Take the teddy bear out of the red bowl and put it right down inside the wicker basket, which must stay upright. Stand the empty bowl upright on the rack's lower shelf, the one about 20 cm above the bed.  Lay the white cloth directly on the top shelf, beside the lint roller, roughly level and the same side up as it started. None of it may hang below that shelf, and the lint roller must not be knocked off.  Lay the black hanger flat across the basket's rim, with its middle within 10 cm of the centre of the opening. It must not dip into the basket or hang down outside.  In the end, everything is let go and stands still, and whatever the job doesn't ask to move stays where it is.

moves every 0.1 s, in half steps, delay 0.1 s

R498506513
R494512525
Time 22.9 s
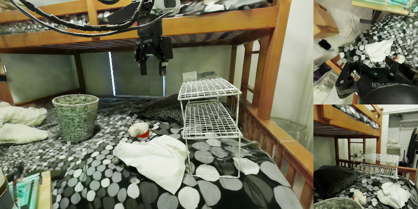C517 R500513370502600499434502575088e392443318

R487528563502500498500
R481542599
R476558635503500495500
R474568657505500495500
R471574668507500495500
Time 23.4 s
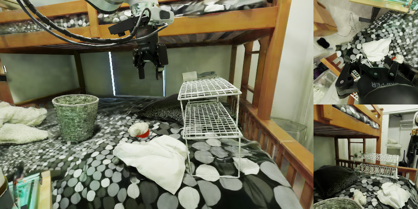C517 R497519383503600498432503574088e394443321

R474576669507502495500
R473576667508502497500
R475574667508502497500
R478572671506502497500
R481568674506502497500
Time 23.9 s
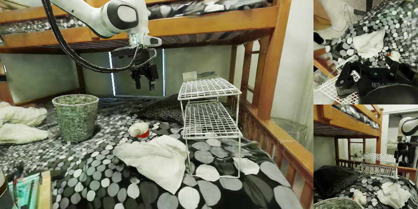C517 R490533413506600500431504572088e402444331

R485568675506502497500
R489570675503502495500
R493572674503502493500
R493576674503502493500
R493580674503502493500
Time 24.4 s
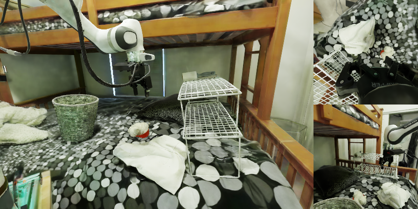C517 R483547443507600503430503571088e412450346

R493584674503502493500
R493588674503502493500
R493592674504502491500
R492600670504500491500
R494608666506500491500
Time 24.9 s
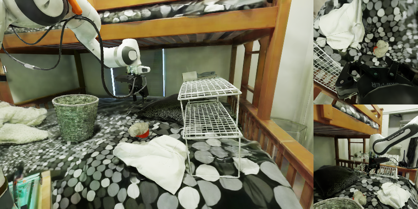C517 R477563471509599504429503571088e422462365

R495614653506500491500
R499618640506500491500
R507606617504502491500
R510594598504502491500
R516566574504502491500
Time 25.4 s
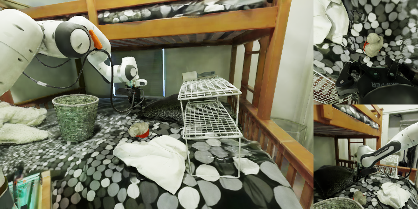C517 R471584494511599506428503569088e426481382

R519544558504502491500
R520518541504504491500
R521502529504504491500
R520494519503504491500
R517494515503502493500
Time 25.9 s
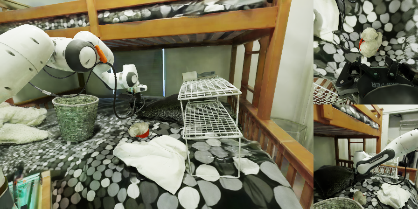C517 R471592501512599507428503569088e426491388

R516496511501502494500
R514498510501502494500
R512500508501502494500
R507500505
R503500504
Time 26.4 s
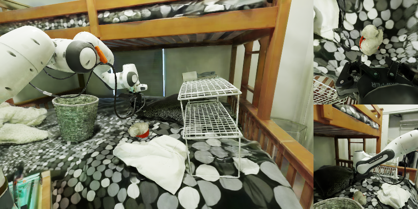C517 R473592502514599508429505570088e426492389

hold
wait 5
R506518499500502502500
R514536501498504502500
R525562504498506502500
R532580508498508502500
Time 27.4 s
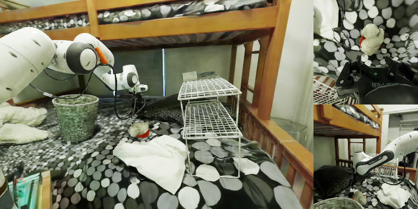C517 R474594502515599508429506571088e426494389

R528578509500508502500
R521568513500506502500
R512552512
R506538511
R504532509
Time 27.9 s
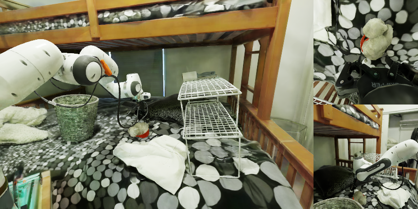C517 R478607502515599506432506573088e428504392

R501530508
R501530506
R499530504
R499522504
R501512504
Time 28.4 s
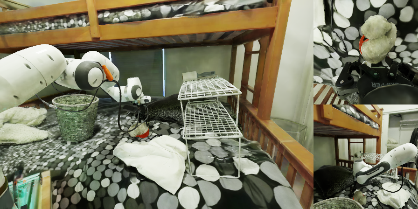C517 R478613502515599506432506573088e428508393

R500506502
hold
hold
R502500502500502502460
R500500502500502502460
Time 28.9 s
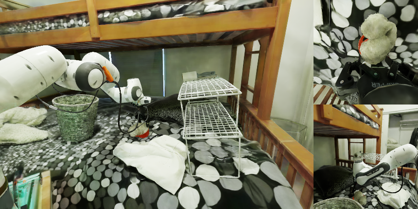C517 R478614503515599506432506573087e428509393

R500502500500500502460
R500504498500500502460
R498504498500500502460
R498502498500500502460
hold
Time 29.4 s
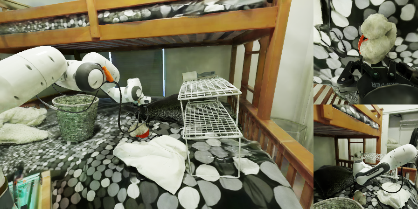C517 R478614503515599507432506573078e428509393

hold
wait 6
R495482497
R491460494
R484428489
R477396484
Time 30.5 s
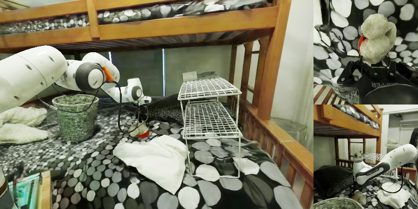C517 R478613503515599507433505574077e428508393

R465372478
R458360471
R445348467496496503490
R434340463499494504490
R421330466501492504490
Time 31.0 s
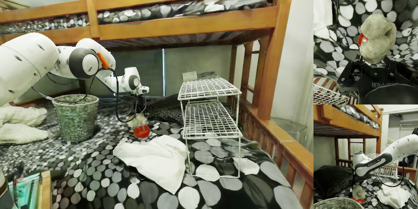C517 R475594505515598511432503573077e426496390

R412322465501490506490
R408318464501488506490
R406318466501486506490
R403324467503486504490
R397330468503486504490
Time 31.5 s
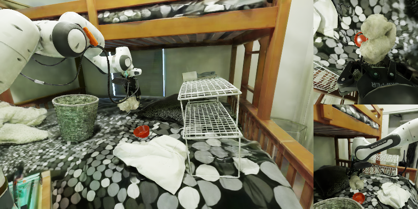C517 R462563507512598518428496570077e420478382

R382346468505484503490
R368358469505484503490
R352382468497486505490
R339400464489488504490
R327426466483492505490
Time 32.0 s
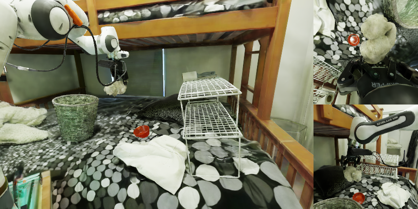C517 R441536508507597524423490563077e412466375

R322444471481496506490
R321462480481498506490
R322474483483498505490
R325482489483500505490
R328486493485500505490
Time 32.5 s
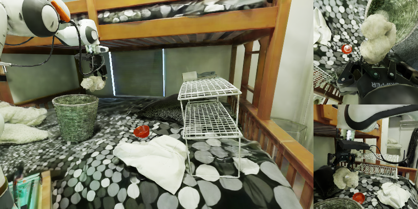C517 R407529505502599515420492559077e403464375

R343488496484500503490
R355490498486500502490
R386488500488502500490
R409488502490502500490
R443486502492504499490
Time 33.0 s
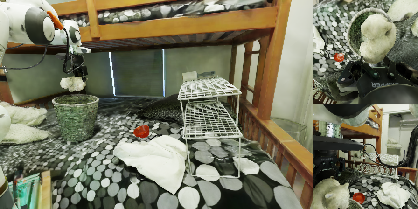C517 R376530504497600508418493557077e395468380

R470484501493504497490
R492484499495506497490
R502484498497506494490
R505484495497504494490
R505484493497504494490
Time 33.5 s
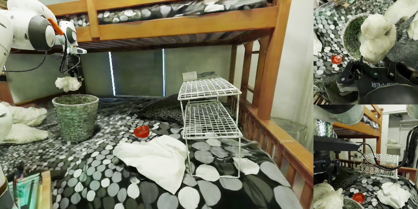C517 R370530505495600506418493557077e393471383

R505484493497504494490
R504484491497504494490
R505486493499504494490
R504490497
R504496499
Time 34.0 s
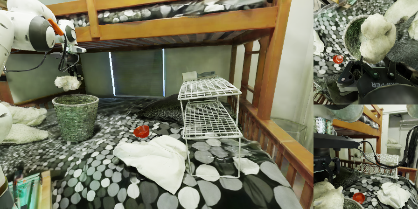C517 R370528504497600505419495558077e392472384

hold
hold
hold
hold
hold
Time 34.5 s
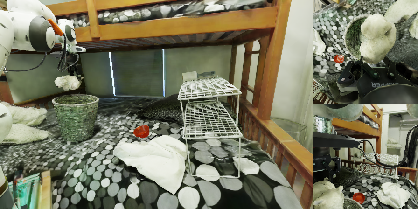C517 R370528504498600504419496559077e392472384

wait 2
R500520500
R500540500
R498584498
R498624498
R497648496
R499658494
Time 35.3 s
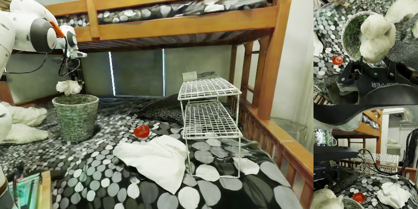C517 R370538505498600504419496558077e393473384

R503652491
R504644491
R506640491
R509638492
R511638492
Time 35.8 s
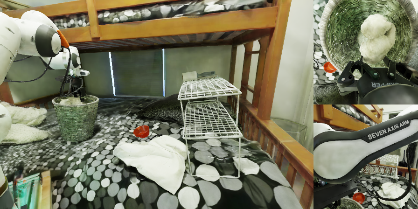C517 R369566505497600503419496558077e394477387

R511638494
R509634496
R509630496
R508608499
R508588499
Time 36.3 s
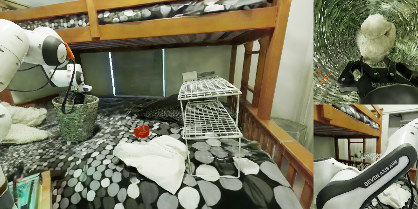C517 R369591504496600502419496558077e395484392

R506562499
R506544501
R508532501
R508528501
R509520503
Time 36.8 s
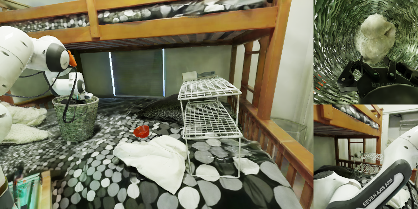C517 R369603504496600502419496558077e395489395

R509514503
R509508503
R509504503
R509504503
R508502499
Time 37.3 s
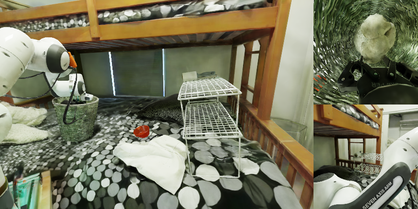C517 R369604504497600503419495558077e395490395

R505502495
R505500493
R505498493
R505496493
R503494493
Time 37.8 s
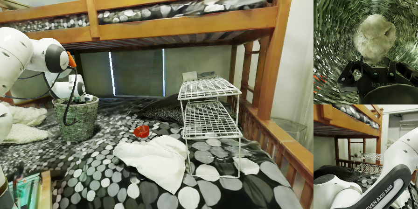C517 R370605505498600505419495559077e394490395

R501494494
R499496496
hold
hold
hold
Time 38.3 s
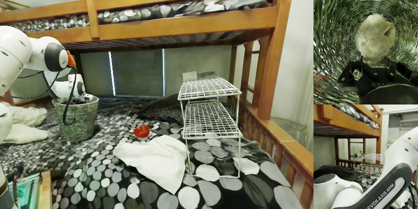C517 R370605504498600505419496558076e394489395

R500500500498500500514
R500500500498500500512
R500500500498500500512
R500500500498500500506
hold
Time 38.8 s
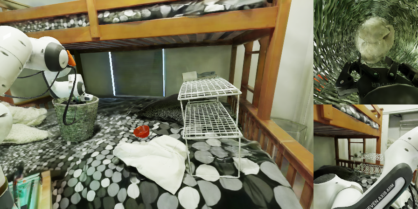C517 R370605504498600505419496558088e394489395

hold
hold
hold
hold
hold
hold
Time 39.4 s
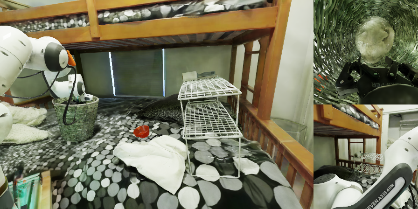C517 R370605503498600504419496559088e394489395

R499482504
R497466505
R496422503
R494384499
R493346495
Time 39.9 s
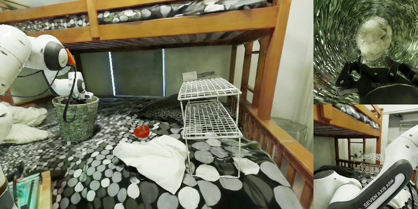C517 R371599505499600504419497559088e394487394

R492324491
R492316489
R494316489499498506500
R496322491499496506500
R501328494499496506500
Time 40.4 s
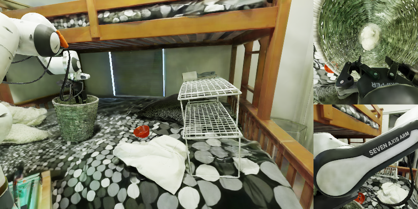C517 R371566505501600505420498560088e393475386

R536348498502494500500
R569366502505494493500
R614416504511492482500
R651458505513492471500
R674496505514492465500
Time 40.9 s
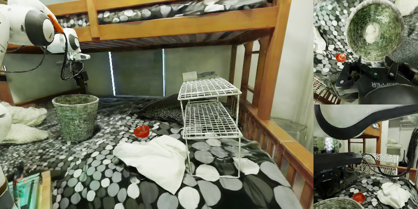C517 R382538505506599508420500560088e395468380

R679518502516490463500
R679530502518488462500
R677532500519488460500
R670544496519488458500
R663556493521486458500
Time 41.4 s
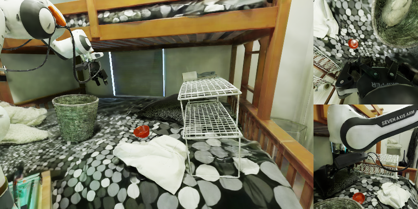C517 R417540507530594516421515560088e399465377

R643586490522486465500
R626610489524486473500
R597638486521486484500
R575656488521486492500
R550674493522486496500
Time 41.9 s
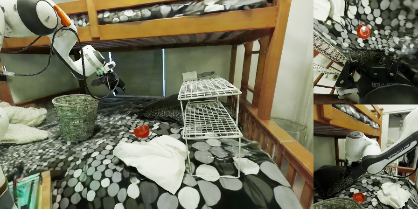C517 R446556506548583529423524558088e404465376

R534684498520486498500
R522678500520486498500
R514668501518488499500
R505640505516488499500
R501618508513488502500
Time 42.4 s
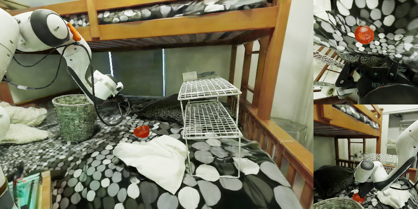C517 R456586503550577540421521557088e407474384

R497580515511490502500
R493556519509490503500
R489532520506492501500
R485520517504492501500
R484514515505492503500
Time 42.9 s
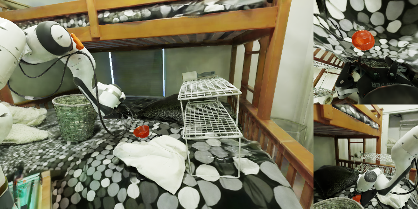C517 R458598503550575543420520557088e405482390

R484514511503492504500
R485514509503492504500
R485516507503492504500
R487516506503494504500
R493512505
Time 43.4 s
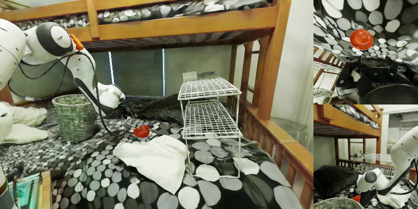C517 R457599504548575545419519556088e405483391

R495506505
hold
hold
R500496500
R502496498
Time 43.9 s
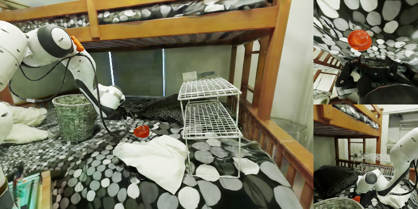C517 R456600505547575546418518555088e404484391

R501498496
R501498496
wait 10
R504518497500500500460
R510536498500498500460
R516562501502498502460
R521586504502498502460
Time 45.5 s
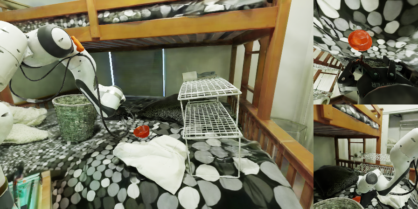C517 R457601504547575547418517555070e405485392

R523594514504500499466
R523592524504498499476
R518582531504498497485
R514570534504496497495
R512558534
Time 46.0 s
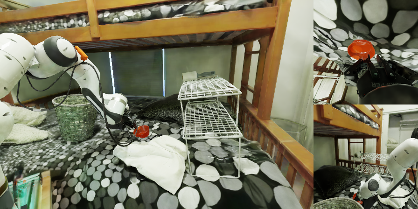C517 R461615502546576546418516555031e405495396

R512550532
R509542529
R509536527
R506526523
R506520521
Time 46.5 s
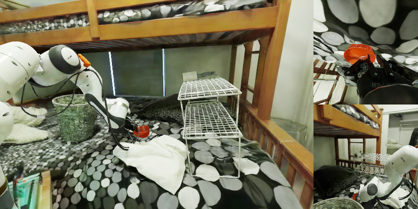C517 R462622504547575547418517555031e405502399

R504514520
R503512518
R503512516
R503512516
R504512513
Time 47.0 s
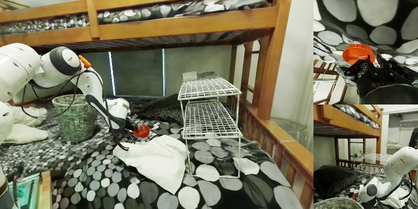C517 R462623505547575547418517555031e405503399

R504510509
R503506506
hold
hold
R500496500
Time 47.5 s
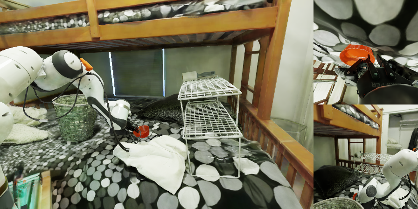C517 R463624507546574548417516554031e406506400

R500496498
R499498496
R499498496
R499498496
R499498496
R499498496
R499498496
R499498496
R499498496
R499498496
R499498496
R499498496
R499498496
R499498496500502500469
R499498496500502500469
R499498496500502500472
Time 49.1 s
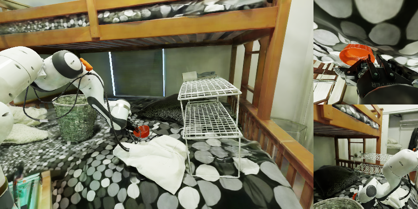C517 R463624507546574548418516554023e406506400

R500498498500500500482
R498498498500500500491
R498504498500500500493
R496506499500500500493
R496506499500500500494
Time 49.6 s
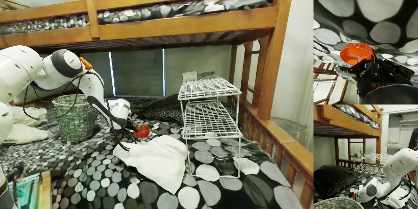C517 R463623507547574549418516554007e406505400

R498506498
R498506500
R500506500
R500506500
R502484500500506500494
R504462499500510498494
R513424494497520496494
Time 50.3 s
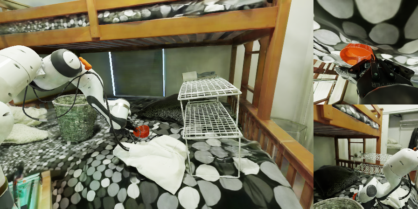C517 R463623506547574548418516555007e405504399

R522390488497528492494
R539366469494534489494
R555356447492538489494
R582366416490542490494
R599378395488544490494
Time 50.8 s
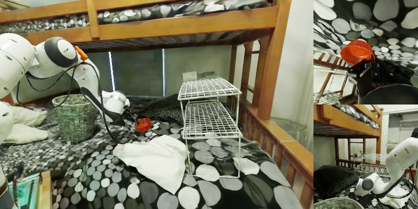C517 R470606505559570540430519569006e405493396

R612392380486544492494
R618398375486544492494
R622400374488544492494
R622400376488544492494
R623404380488544492494
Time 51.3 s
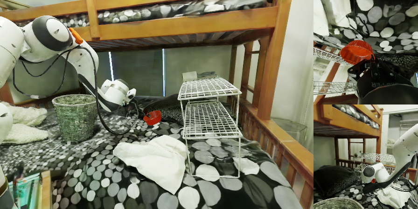C517 R492587487572566520454525585006e407479388

R623410384489544494494
R620424399489538496494
R618438413489532498494
R618454432492520499494
R619462450492512501494
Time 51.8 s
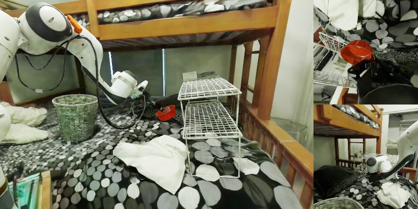C517 R515574468578562500477529593006e412474382

R623472461492504501494
R628482475494500503494
R632492486
R633498492
R616508499
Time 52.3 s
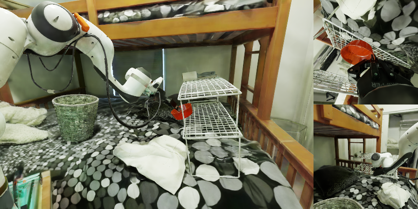C517 R537569457578562495482530594006e421476381

R599514506
R570522516
R549524522
R535526524
R526526522
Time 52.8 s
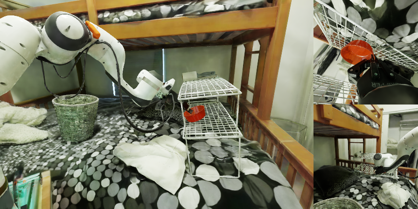C517 R551572454579561495482531594006e428482381

R520518521
R518510519
R515502518
R515498518
R513498516
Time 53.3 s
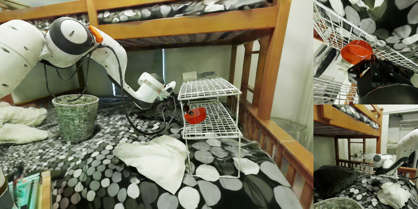C517 R552575455579561495482531593006e430485383

R513500514
R512500512
R510500508
R505500505
hold
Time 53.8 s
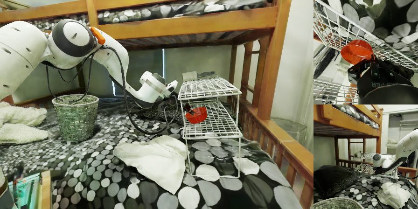C517 R554575457578563496480530593006e431486383

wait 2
R497500496
R497500496
R497500496
R497500496
R497500496
R497500496
R497500496
R497500496
R497500496
R497500496
R497500496
R497500496
R497500496
R497500496500502500530
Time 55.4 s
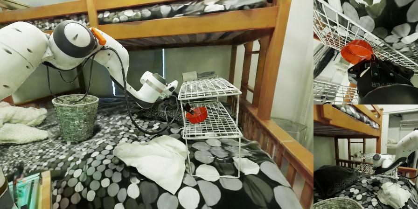C517 R554575457578563496480531593006e432487383

R497500496500502500530
R497500496500502500527
R500498498500502500518
R500498498500502500509
hold
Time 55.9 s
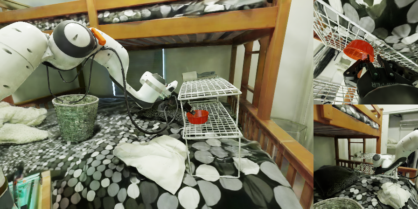C517 R554576457578563495480532593035e431487383

hold
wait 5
R492484503
R485470505
R469460506
R456456504
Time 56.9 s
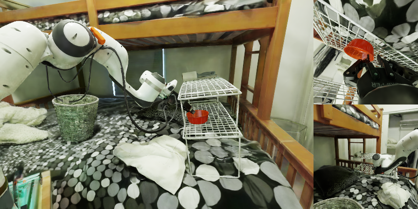C517 R553573458578562495481531593035e430486383

R423466500
R395476495
R363484484
R339484474
R339486454491484520500
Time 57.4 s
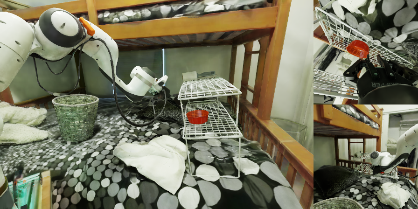C517 R538568461578563495481531593035e422477381

R346488436487470539500
R360488412482456558500
R366488398480448571500
R380488400483442572500
R413486426489452553500
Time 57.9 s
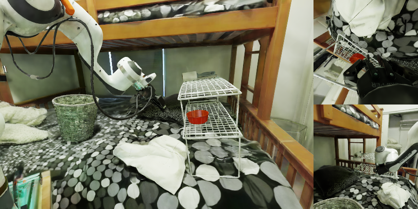C517 R512568450558581497459532585035e416461367

R422490429491452552500
R434504427493444550500
R440514415491436552500
R461514408501422536500
R476512411510418523500
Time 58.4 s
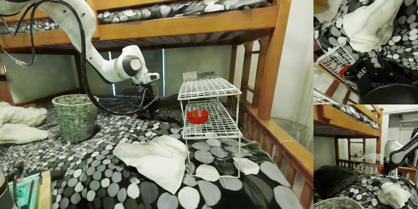C517 R498570435525597504426516565035e416453352

R488506433514434510500
R499506439519438503500
R505502459518450497500
R512506455520446496500
R518504462517454495500
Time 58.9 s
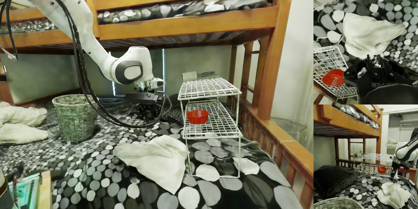C517 R494573422508598517406503533035e415449344

R524508453520446496500
R532512443522440496500
R532514443522440496500
R532514443520446496500
R527508460513458496500
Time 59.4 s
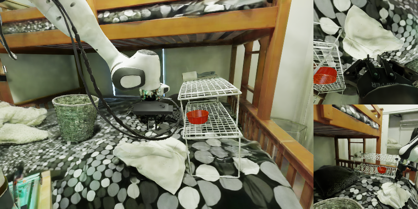C517 R496577413498596529400498500035e416449340

R524504475509470496500
R519502492507480495500
R518500501505488495500
R519500503503494495500
R521500502501496496500
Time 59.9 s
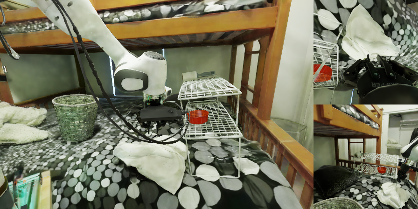C517 R496578408493594533401498485035e418449339

R522500500
R522500500
R522500500
R521500502
R517500505
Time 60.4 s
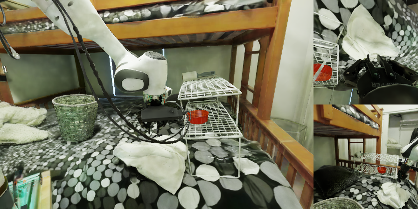C517 R497578408493594533401499484035e418449339

R511500506
R507500505
hold
hold
hold
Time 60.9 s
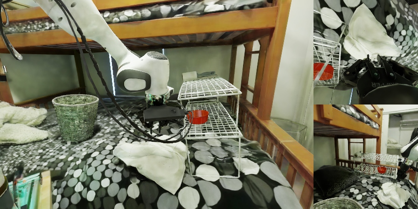C517 R499578409494594534401499484035e419450339

hold
R499518504500500500513
R498538511500500500513
R494572525500500500510
R492600536
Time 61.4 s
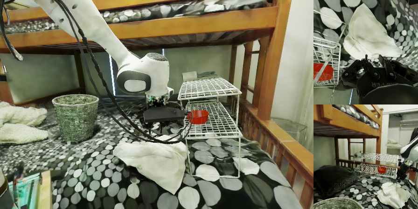C517 R499580409494594533401500483048e421450341

R493604540
R497598539
R502578534
R503558530
R505546526
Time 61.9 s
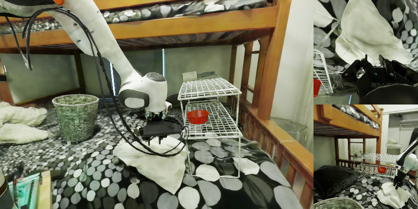C517 R497597414493594533401499483048e429457348

R502540524
R502536522
R500534520
R499526516
R498522513
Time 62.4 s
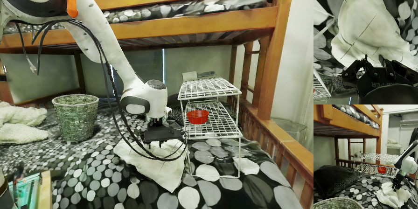C517 R498603417494594533401499483048e433460351

R497518509
R497518507
R497516507
R497516507
R497516505
R495516505
R495516505500500500460
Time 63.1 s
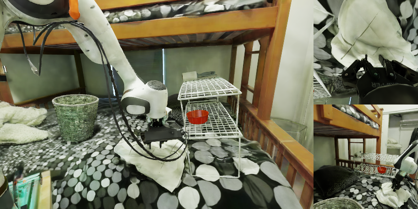C517 R498603418494594534401499483048e434461352

R495516505500500500460
R497516505500500500460
R497516505500500500465
R497516505500500500475
R494514503500500500484
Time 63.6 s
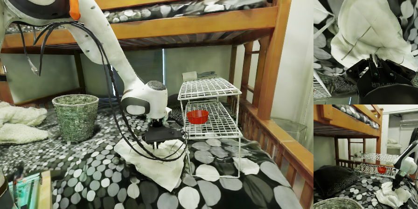C517 R498604418494594534401500483013e434461352

R496508503500500500490
R496504503500500500490
R496502503500500500490
R496502503
R496502501
R496502501
R496502501
R490484502
R484466503
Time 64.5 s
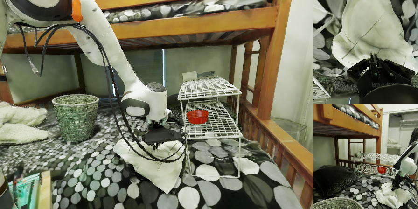C517 R498605418494594534401500483010e434461352

R470420505
R456376504
R441332501
R429304489
R429290476
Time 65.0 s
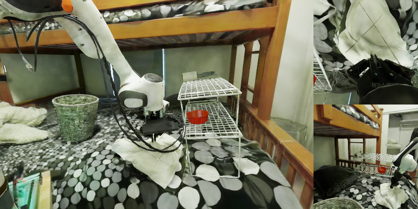C517 R495593424495593535402502483010e428457349

R431288468494504503490
R443290464496512503490
R452296462498520500490
R467300461500526498490
R477304462499530496490
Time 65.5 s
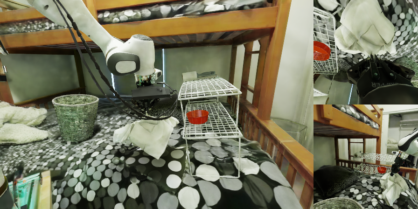C517 R489558426497592538401502487010e408446336

R485306462499532496490
R492306465500532498490
R498304466500532498491
R504306467500532498491
R517308470499536496491
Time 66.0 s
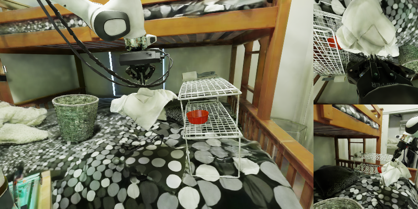C517 R488524427506590542400506503010e394443325

R526312475499538496491
R552326486499540496491
R574338495499542496491
R609368507499542496491
R638394520499544496491
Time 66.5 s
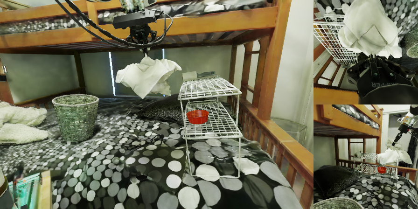C517 R495491428519587545403509524010e392443323

R664432531499542496491
R680458539500540498491
R689476543500538498491
R693480546501538496491
R696478548503538493491
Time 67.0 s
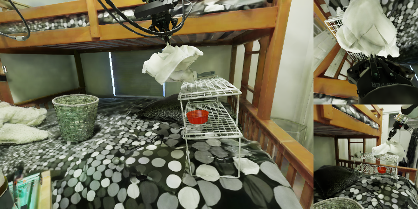C517 R522483436530585543410510543010e409446335

R696474548505538493491
R685482546504538491491
R676492539504536491491
R646516532501528494491
R619532529497520496491
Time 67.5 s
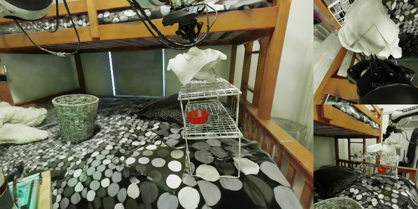C517 R552485448540582541419510558010e433460350

R591550522495516497491
R572560515493514497491
R554558504493512497491
R542552498495512495491
R535538492495512493491
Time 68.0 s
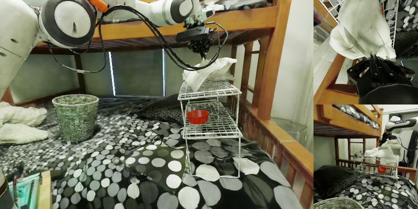C517 R566501455540582540421508561010e446475359

R528530487495510493491
R519528482495510495491
R514530479495510495491
R509528474493510495491
R507524472493510495491
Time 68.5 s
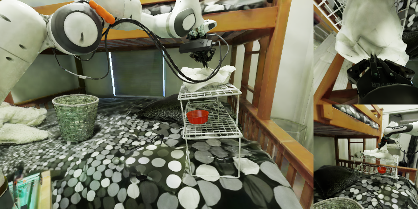C517 R569512458541582541422508562009e448479360

R505510471493510495491
R504498469493510495491
R502494467491510497491
R500492467491510497491
R500492465491510497491
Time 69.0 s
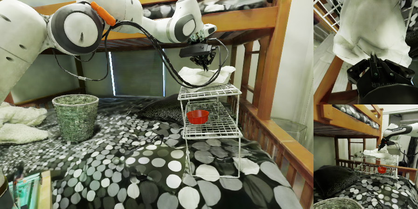C517 R570515458542581541422509562009e448479360

R500492465491510497491
R498492468491508497491
R497494474494506499491
R497494482
R497496492
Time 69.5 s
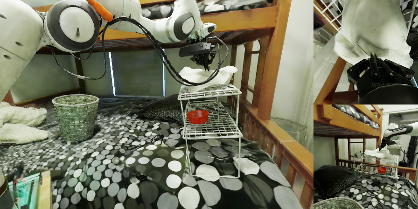C517 R571514455544582537425512565009e447477360

R496496499
R497498505
R499500506
R501500506
R501500506
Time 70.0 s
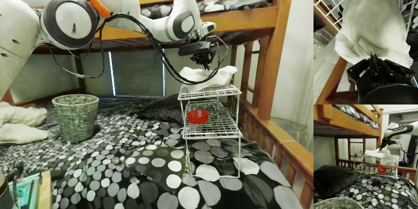C517 R570514454544582536425512565009e446476359

R501500506
R501500506
R501500504
R503500504
R503500504
R503500504
R503500504
R503500504
R503500504
R503500504
R503500504502498500535
R503500504502498500535
R503498504502498500534
R504498501502498500524
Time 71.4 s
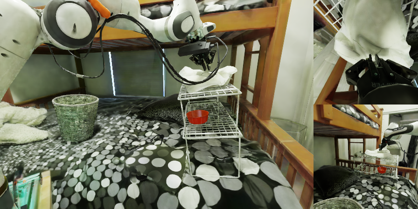C517 R570514454544582536425512565024e446476359

R504498499502500500515
R504500499500500500506
hold
hold
hold
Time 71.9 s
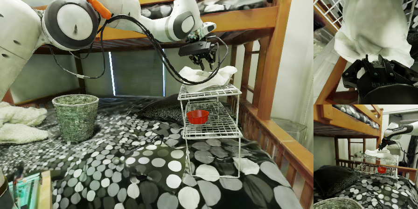C517 R570514454544582536425512565044e447476359

hold
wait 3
R489478496
R482458491
R454418484
R426388475
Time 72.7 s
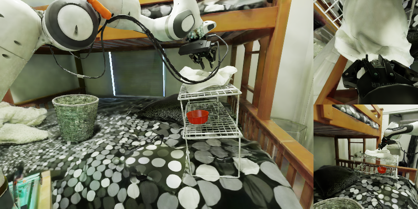C517 R571511455545581537425512565044e446475359

R375398472494502509500
R332424471491508516500
R298468474487512521500
R283502470484516523500
R280524463482518522500
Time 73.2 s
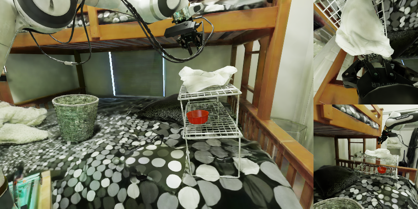C517 R551494457542583537424509565044e435464355

R283534456482518522500
R288546451482520522500
R291556448482520522500
R306580448482522522500
R318602450481522520500
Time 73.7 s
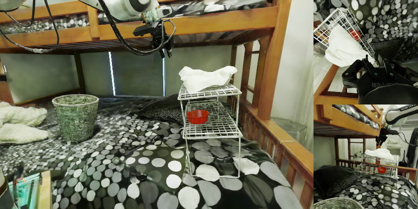C517 R514498458532591528428504569044e418452348

R345632453481522520500
R368652455481522520500
R399670457483522517500
R424680463485520517500
R450686468488518514500
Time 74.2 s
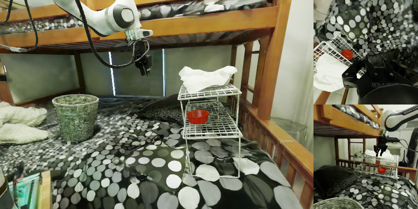C517 R488522456520597515435501576044e411449346

R465690478490518512500
R471694485490518512500
R472694489490518514500
R472692493490518514500
R474688492490518514500
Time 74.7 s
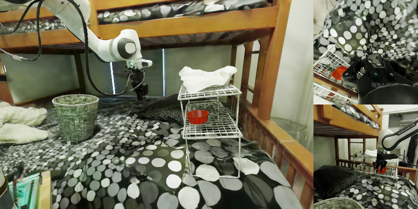C517 R481556454510599507441500581044e416453353

R477674494492516512500
R477662496494516511500
R481630495496514509500
R485604495495512507500
R489566496497510505500
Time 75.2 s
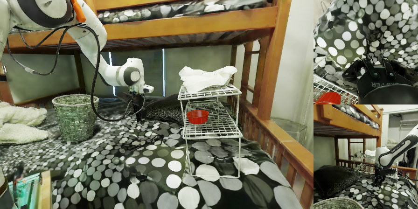C517 R477587454501600501446500584044e425462363

R494538499498510502500
R498516500500508500500
R498504500500508500500
R498500498500508500500
R497500496500508500500
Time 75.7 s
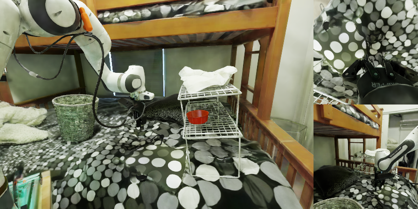C517 R476594454500600500447500585044e427466366

R497502494500508500500
R495502493500508500500
R497502492
R497502492
R499502492
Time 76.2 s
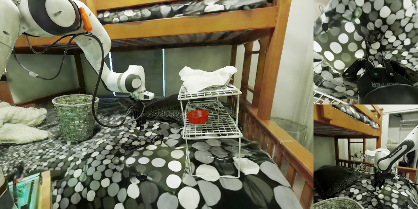C517 R476594455499600500449499586044e427466367

R499500492
R499500494
R497498494
R497498496
R497496496
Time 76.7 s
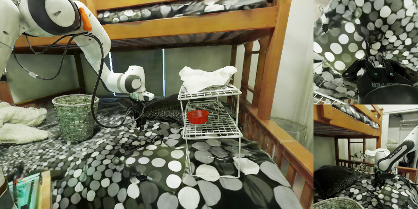C517 R476595454500600500450500587044e427466367

R498494498
R500494498
R500494498
R500496498
hold
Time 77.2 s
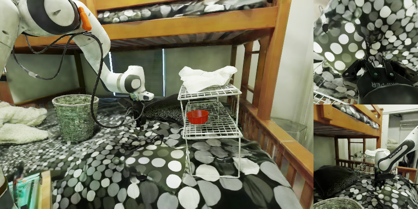C517 R476594454500600500450500587044e427466366

hold
hold
hold
R498520498500498500481
R497540496500498500481
R495572495500498500484
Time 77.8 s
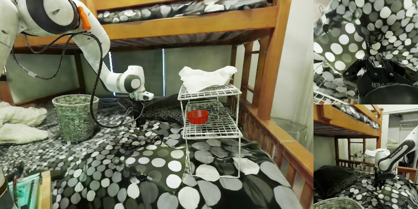C517 R476595453500600500450500587036e427466367

R495600495500498500494
R498608498
R500604502
R503590508
R506578509
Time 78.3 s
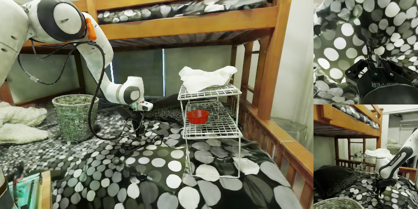C517 R473609451499600500450499587025e429470370

R508560513
R511548514
R513534516
R515526516
R515522518
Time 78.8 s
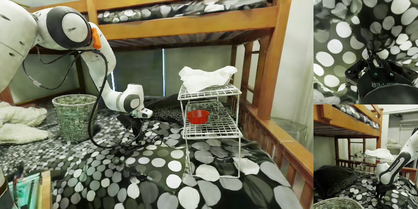C517 R473617450498600500450499587025e431474373

R515522518
R513524518
R513526518
R513526516
R515526516
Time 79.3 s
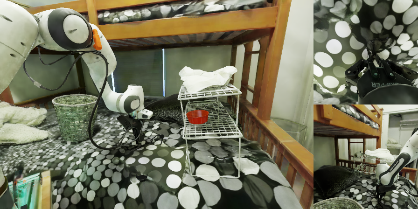C517 R473619450498600500450499587025e432475374

R515522516
R515520518
R513516518
R513516518
R513516518
R513516516
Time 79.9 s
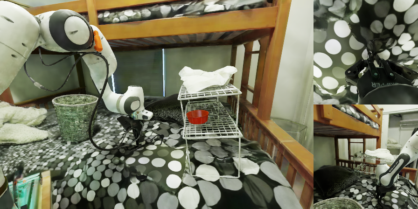C517 R473620450498600501450499587025e432476374

R513516514
R510512508
R505508505
R502502502
hold
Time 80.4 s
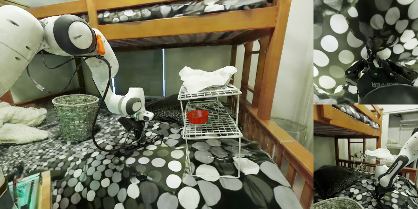C517 R474622452500600500449499586025e433479376

hold
R499498496
R499498496
R497498496
R499498496
R499498496
R497498496
R497498496
R497498496
R497498496
R497498496
R497498496
R497498496
R497498496
R497498496498500500476
R497498496498500500476
R499498496498500500479
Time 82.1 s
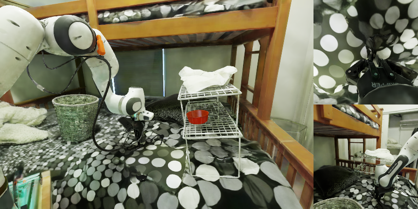C517 R475622453500600500449500586016e433479376

R499498496498500500489
R498498498500500500495
R498498498500500500495
R498498498500500500495
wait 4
R500476500
R500456500
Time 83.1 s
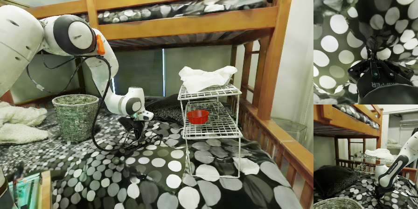C517 R474622452500600500449500586005e432478375

R500422502
R498396502
R489368504500494502495
R479350508501488504495
R466334512503480506495
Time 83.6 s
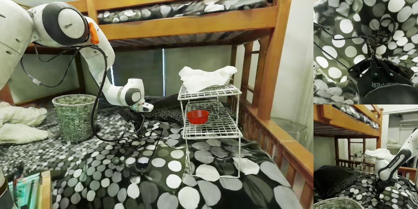C517 R475608452501600499449502586005e429471371

R458324516503474508495
R454320514506472509495
R454318514506470511495
R455320518506470511495
R453324523506468511495
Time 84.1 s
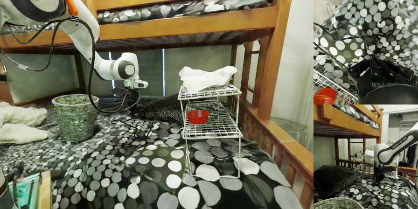C517 R469575454500600498438502578005e419458360

R439330535506466513495
R425338546506464513495
R403358558506462513495
R384374566506462513495
R361406574506462513495
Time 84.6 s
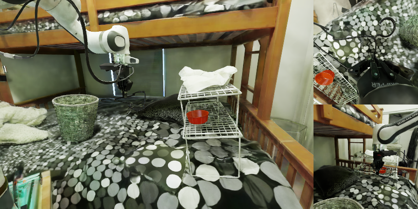C517 R456545458498600498424500565005e411451352

R348428578507462515495
R338456582507462515495
R334474583507464515495
R334486583506466513495
R333494585505468515495
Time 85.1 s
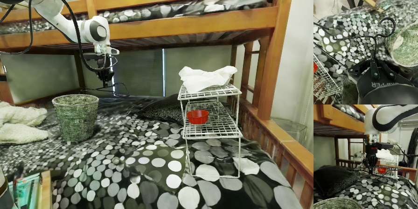C517 R427534467495600498412497548005e405450353

R333498589505470515495
R332500592503472516495
R332500593502472514495
R332500595502474514495
R337500597502474512495
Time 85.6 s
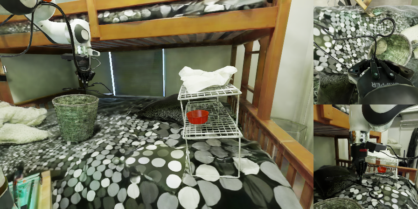C517 R394534477491600498405493530005e401453360

R339500596502474512495
R343500596502474510495
R345502597502476512495
R372520588502480512495
R397540580502484512495
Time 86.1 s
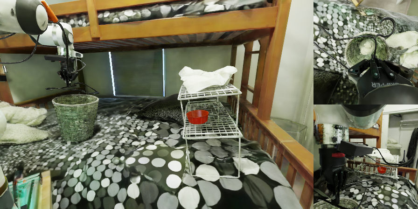C517 R361535489490599497401490512005e396462373

R442558563502490510495
R474568549502496510495
R491558542501500508495
R497544541506500509495
R497532539508500509495
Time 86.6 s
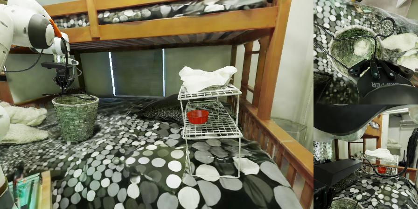C517 R354545492489599493401489508005e393469381

R499528537508500509495
R500520533507500507495
R499514531507500507495
R501508530507500507495
R499506529507500507495
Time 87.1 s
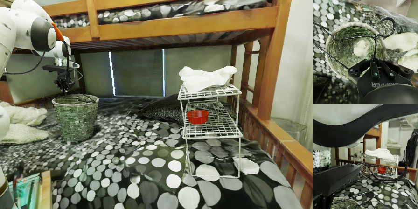C517 R353549493488599493401489508005e394471383

R501506528507500507495
R501504528507500507495
R500506524507500505495
R499504516505500505495
R496502509
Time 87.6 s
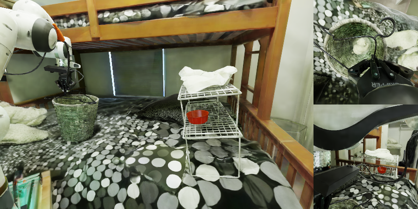C517 R354549496487599496401487509005e394471383

R496498503
R496496499
R498496498
hold
R500498500498498500530
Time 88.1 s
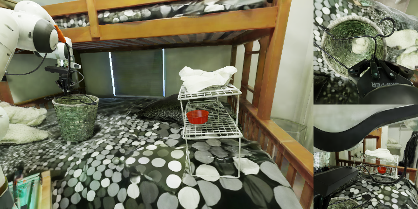C517 R353550497485599497401485508005e395471383

R502498500498500500530
R502498500498500500528
R502498500498500500519
R500498498498500500510
hold
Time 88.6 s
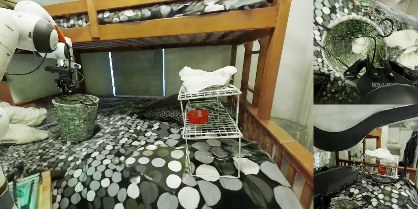C517 R353549497485599497401485508035e395471383

hold
hold
hold
hold
hold
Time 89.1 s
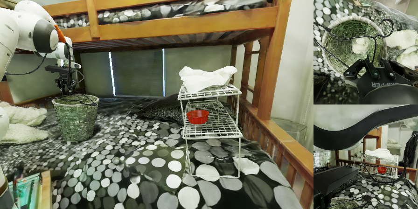C517 R354549497485599497401486508036e395472383

hold
hold
R498482500
R498464500
R507426495
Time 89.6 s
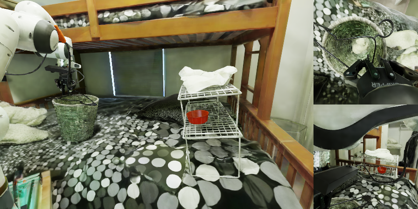C517 R354549497485599496401486508036e395472383

R514396487
R528378475
R540372464
R544386462
R544406462
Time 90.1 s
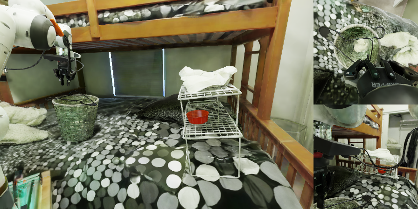C517 R357531495485599496401485508036e395469381

R535434467
R524456473
R515478481
R508490486
R506496491
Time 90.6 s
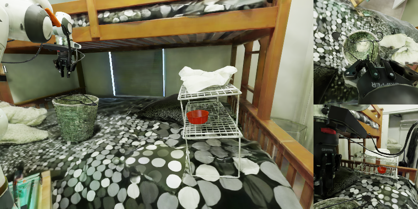C517 R362520491485599497401485508036e396465377

R504498491
R504498491
R504498491
R504498491
R504498491
R504498491
R503500491
R501502494
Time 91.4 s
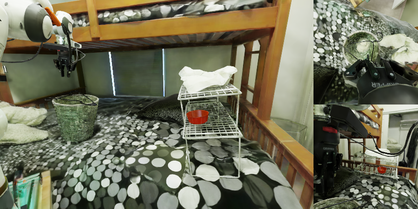C517 R362519490485599496401485508036e396464376

R500502498
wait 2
R501502504
R501502504
R499500504
R499500506
R499500504
R499500504
R499500504
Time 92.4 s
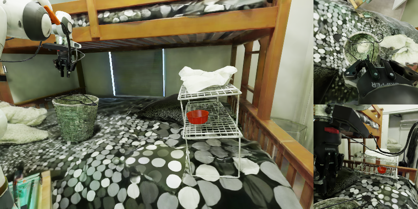C517 R362519489485599496401486508036e396464375

hold
hold
hold
hold
hold
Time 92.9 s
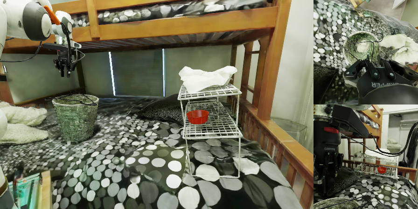C517 R362519490485599496401485508036e396464375

hold
hold
hold
hold
hold
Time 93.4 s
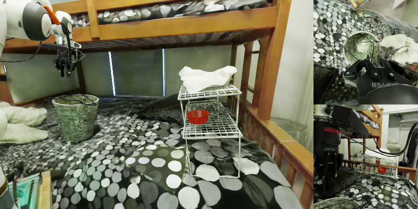C517 R362519490485599496401485508036e396464375

hold
hold
hold
hold
hold
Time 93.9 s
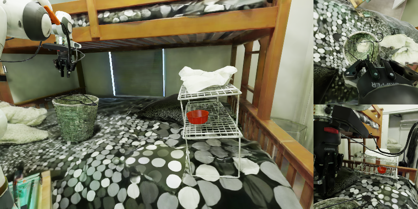C517 R362519490485599496401485508036e396464375

done
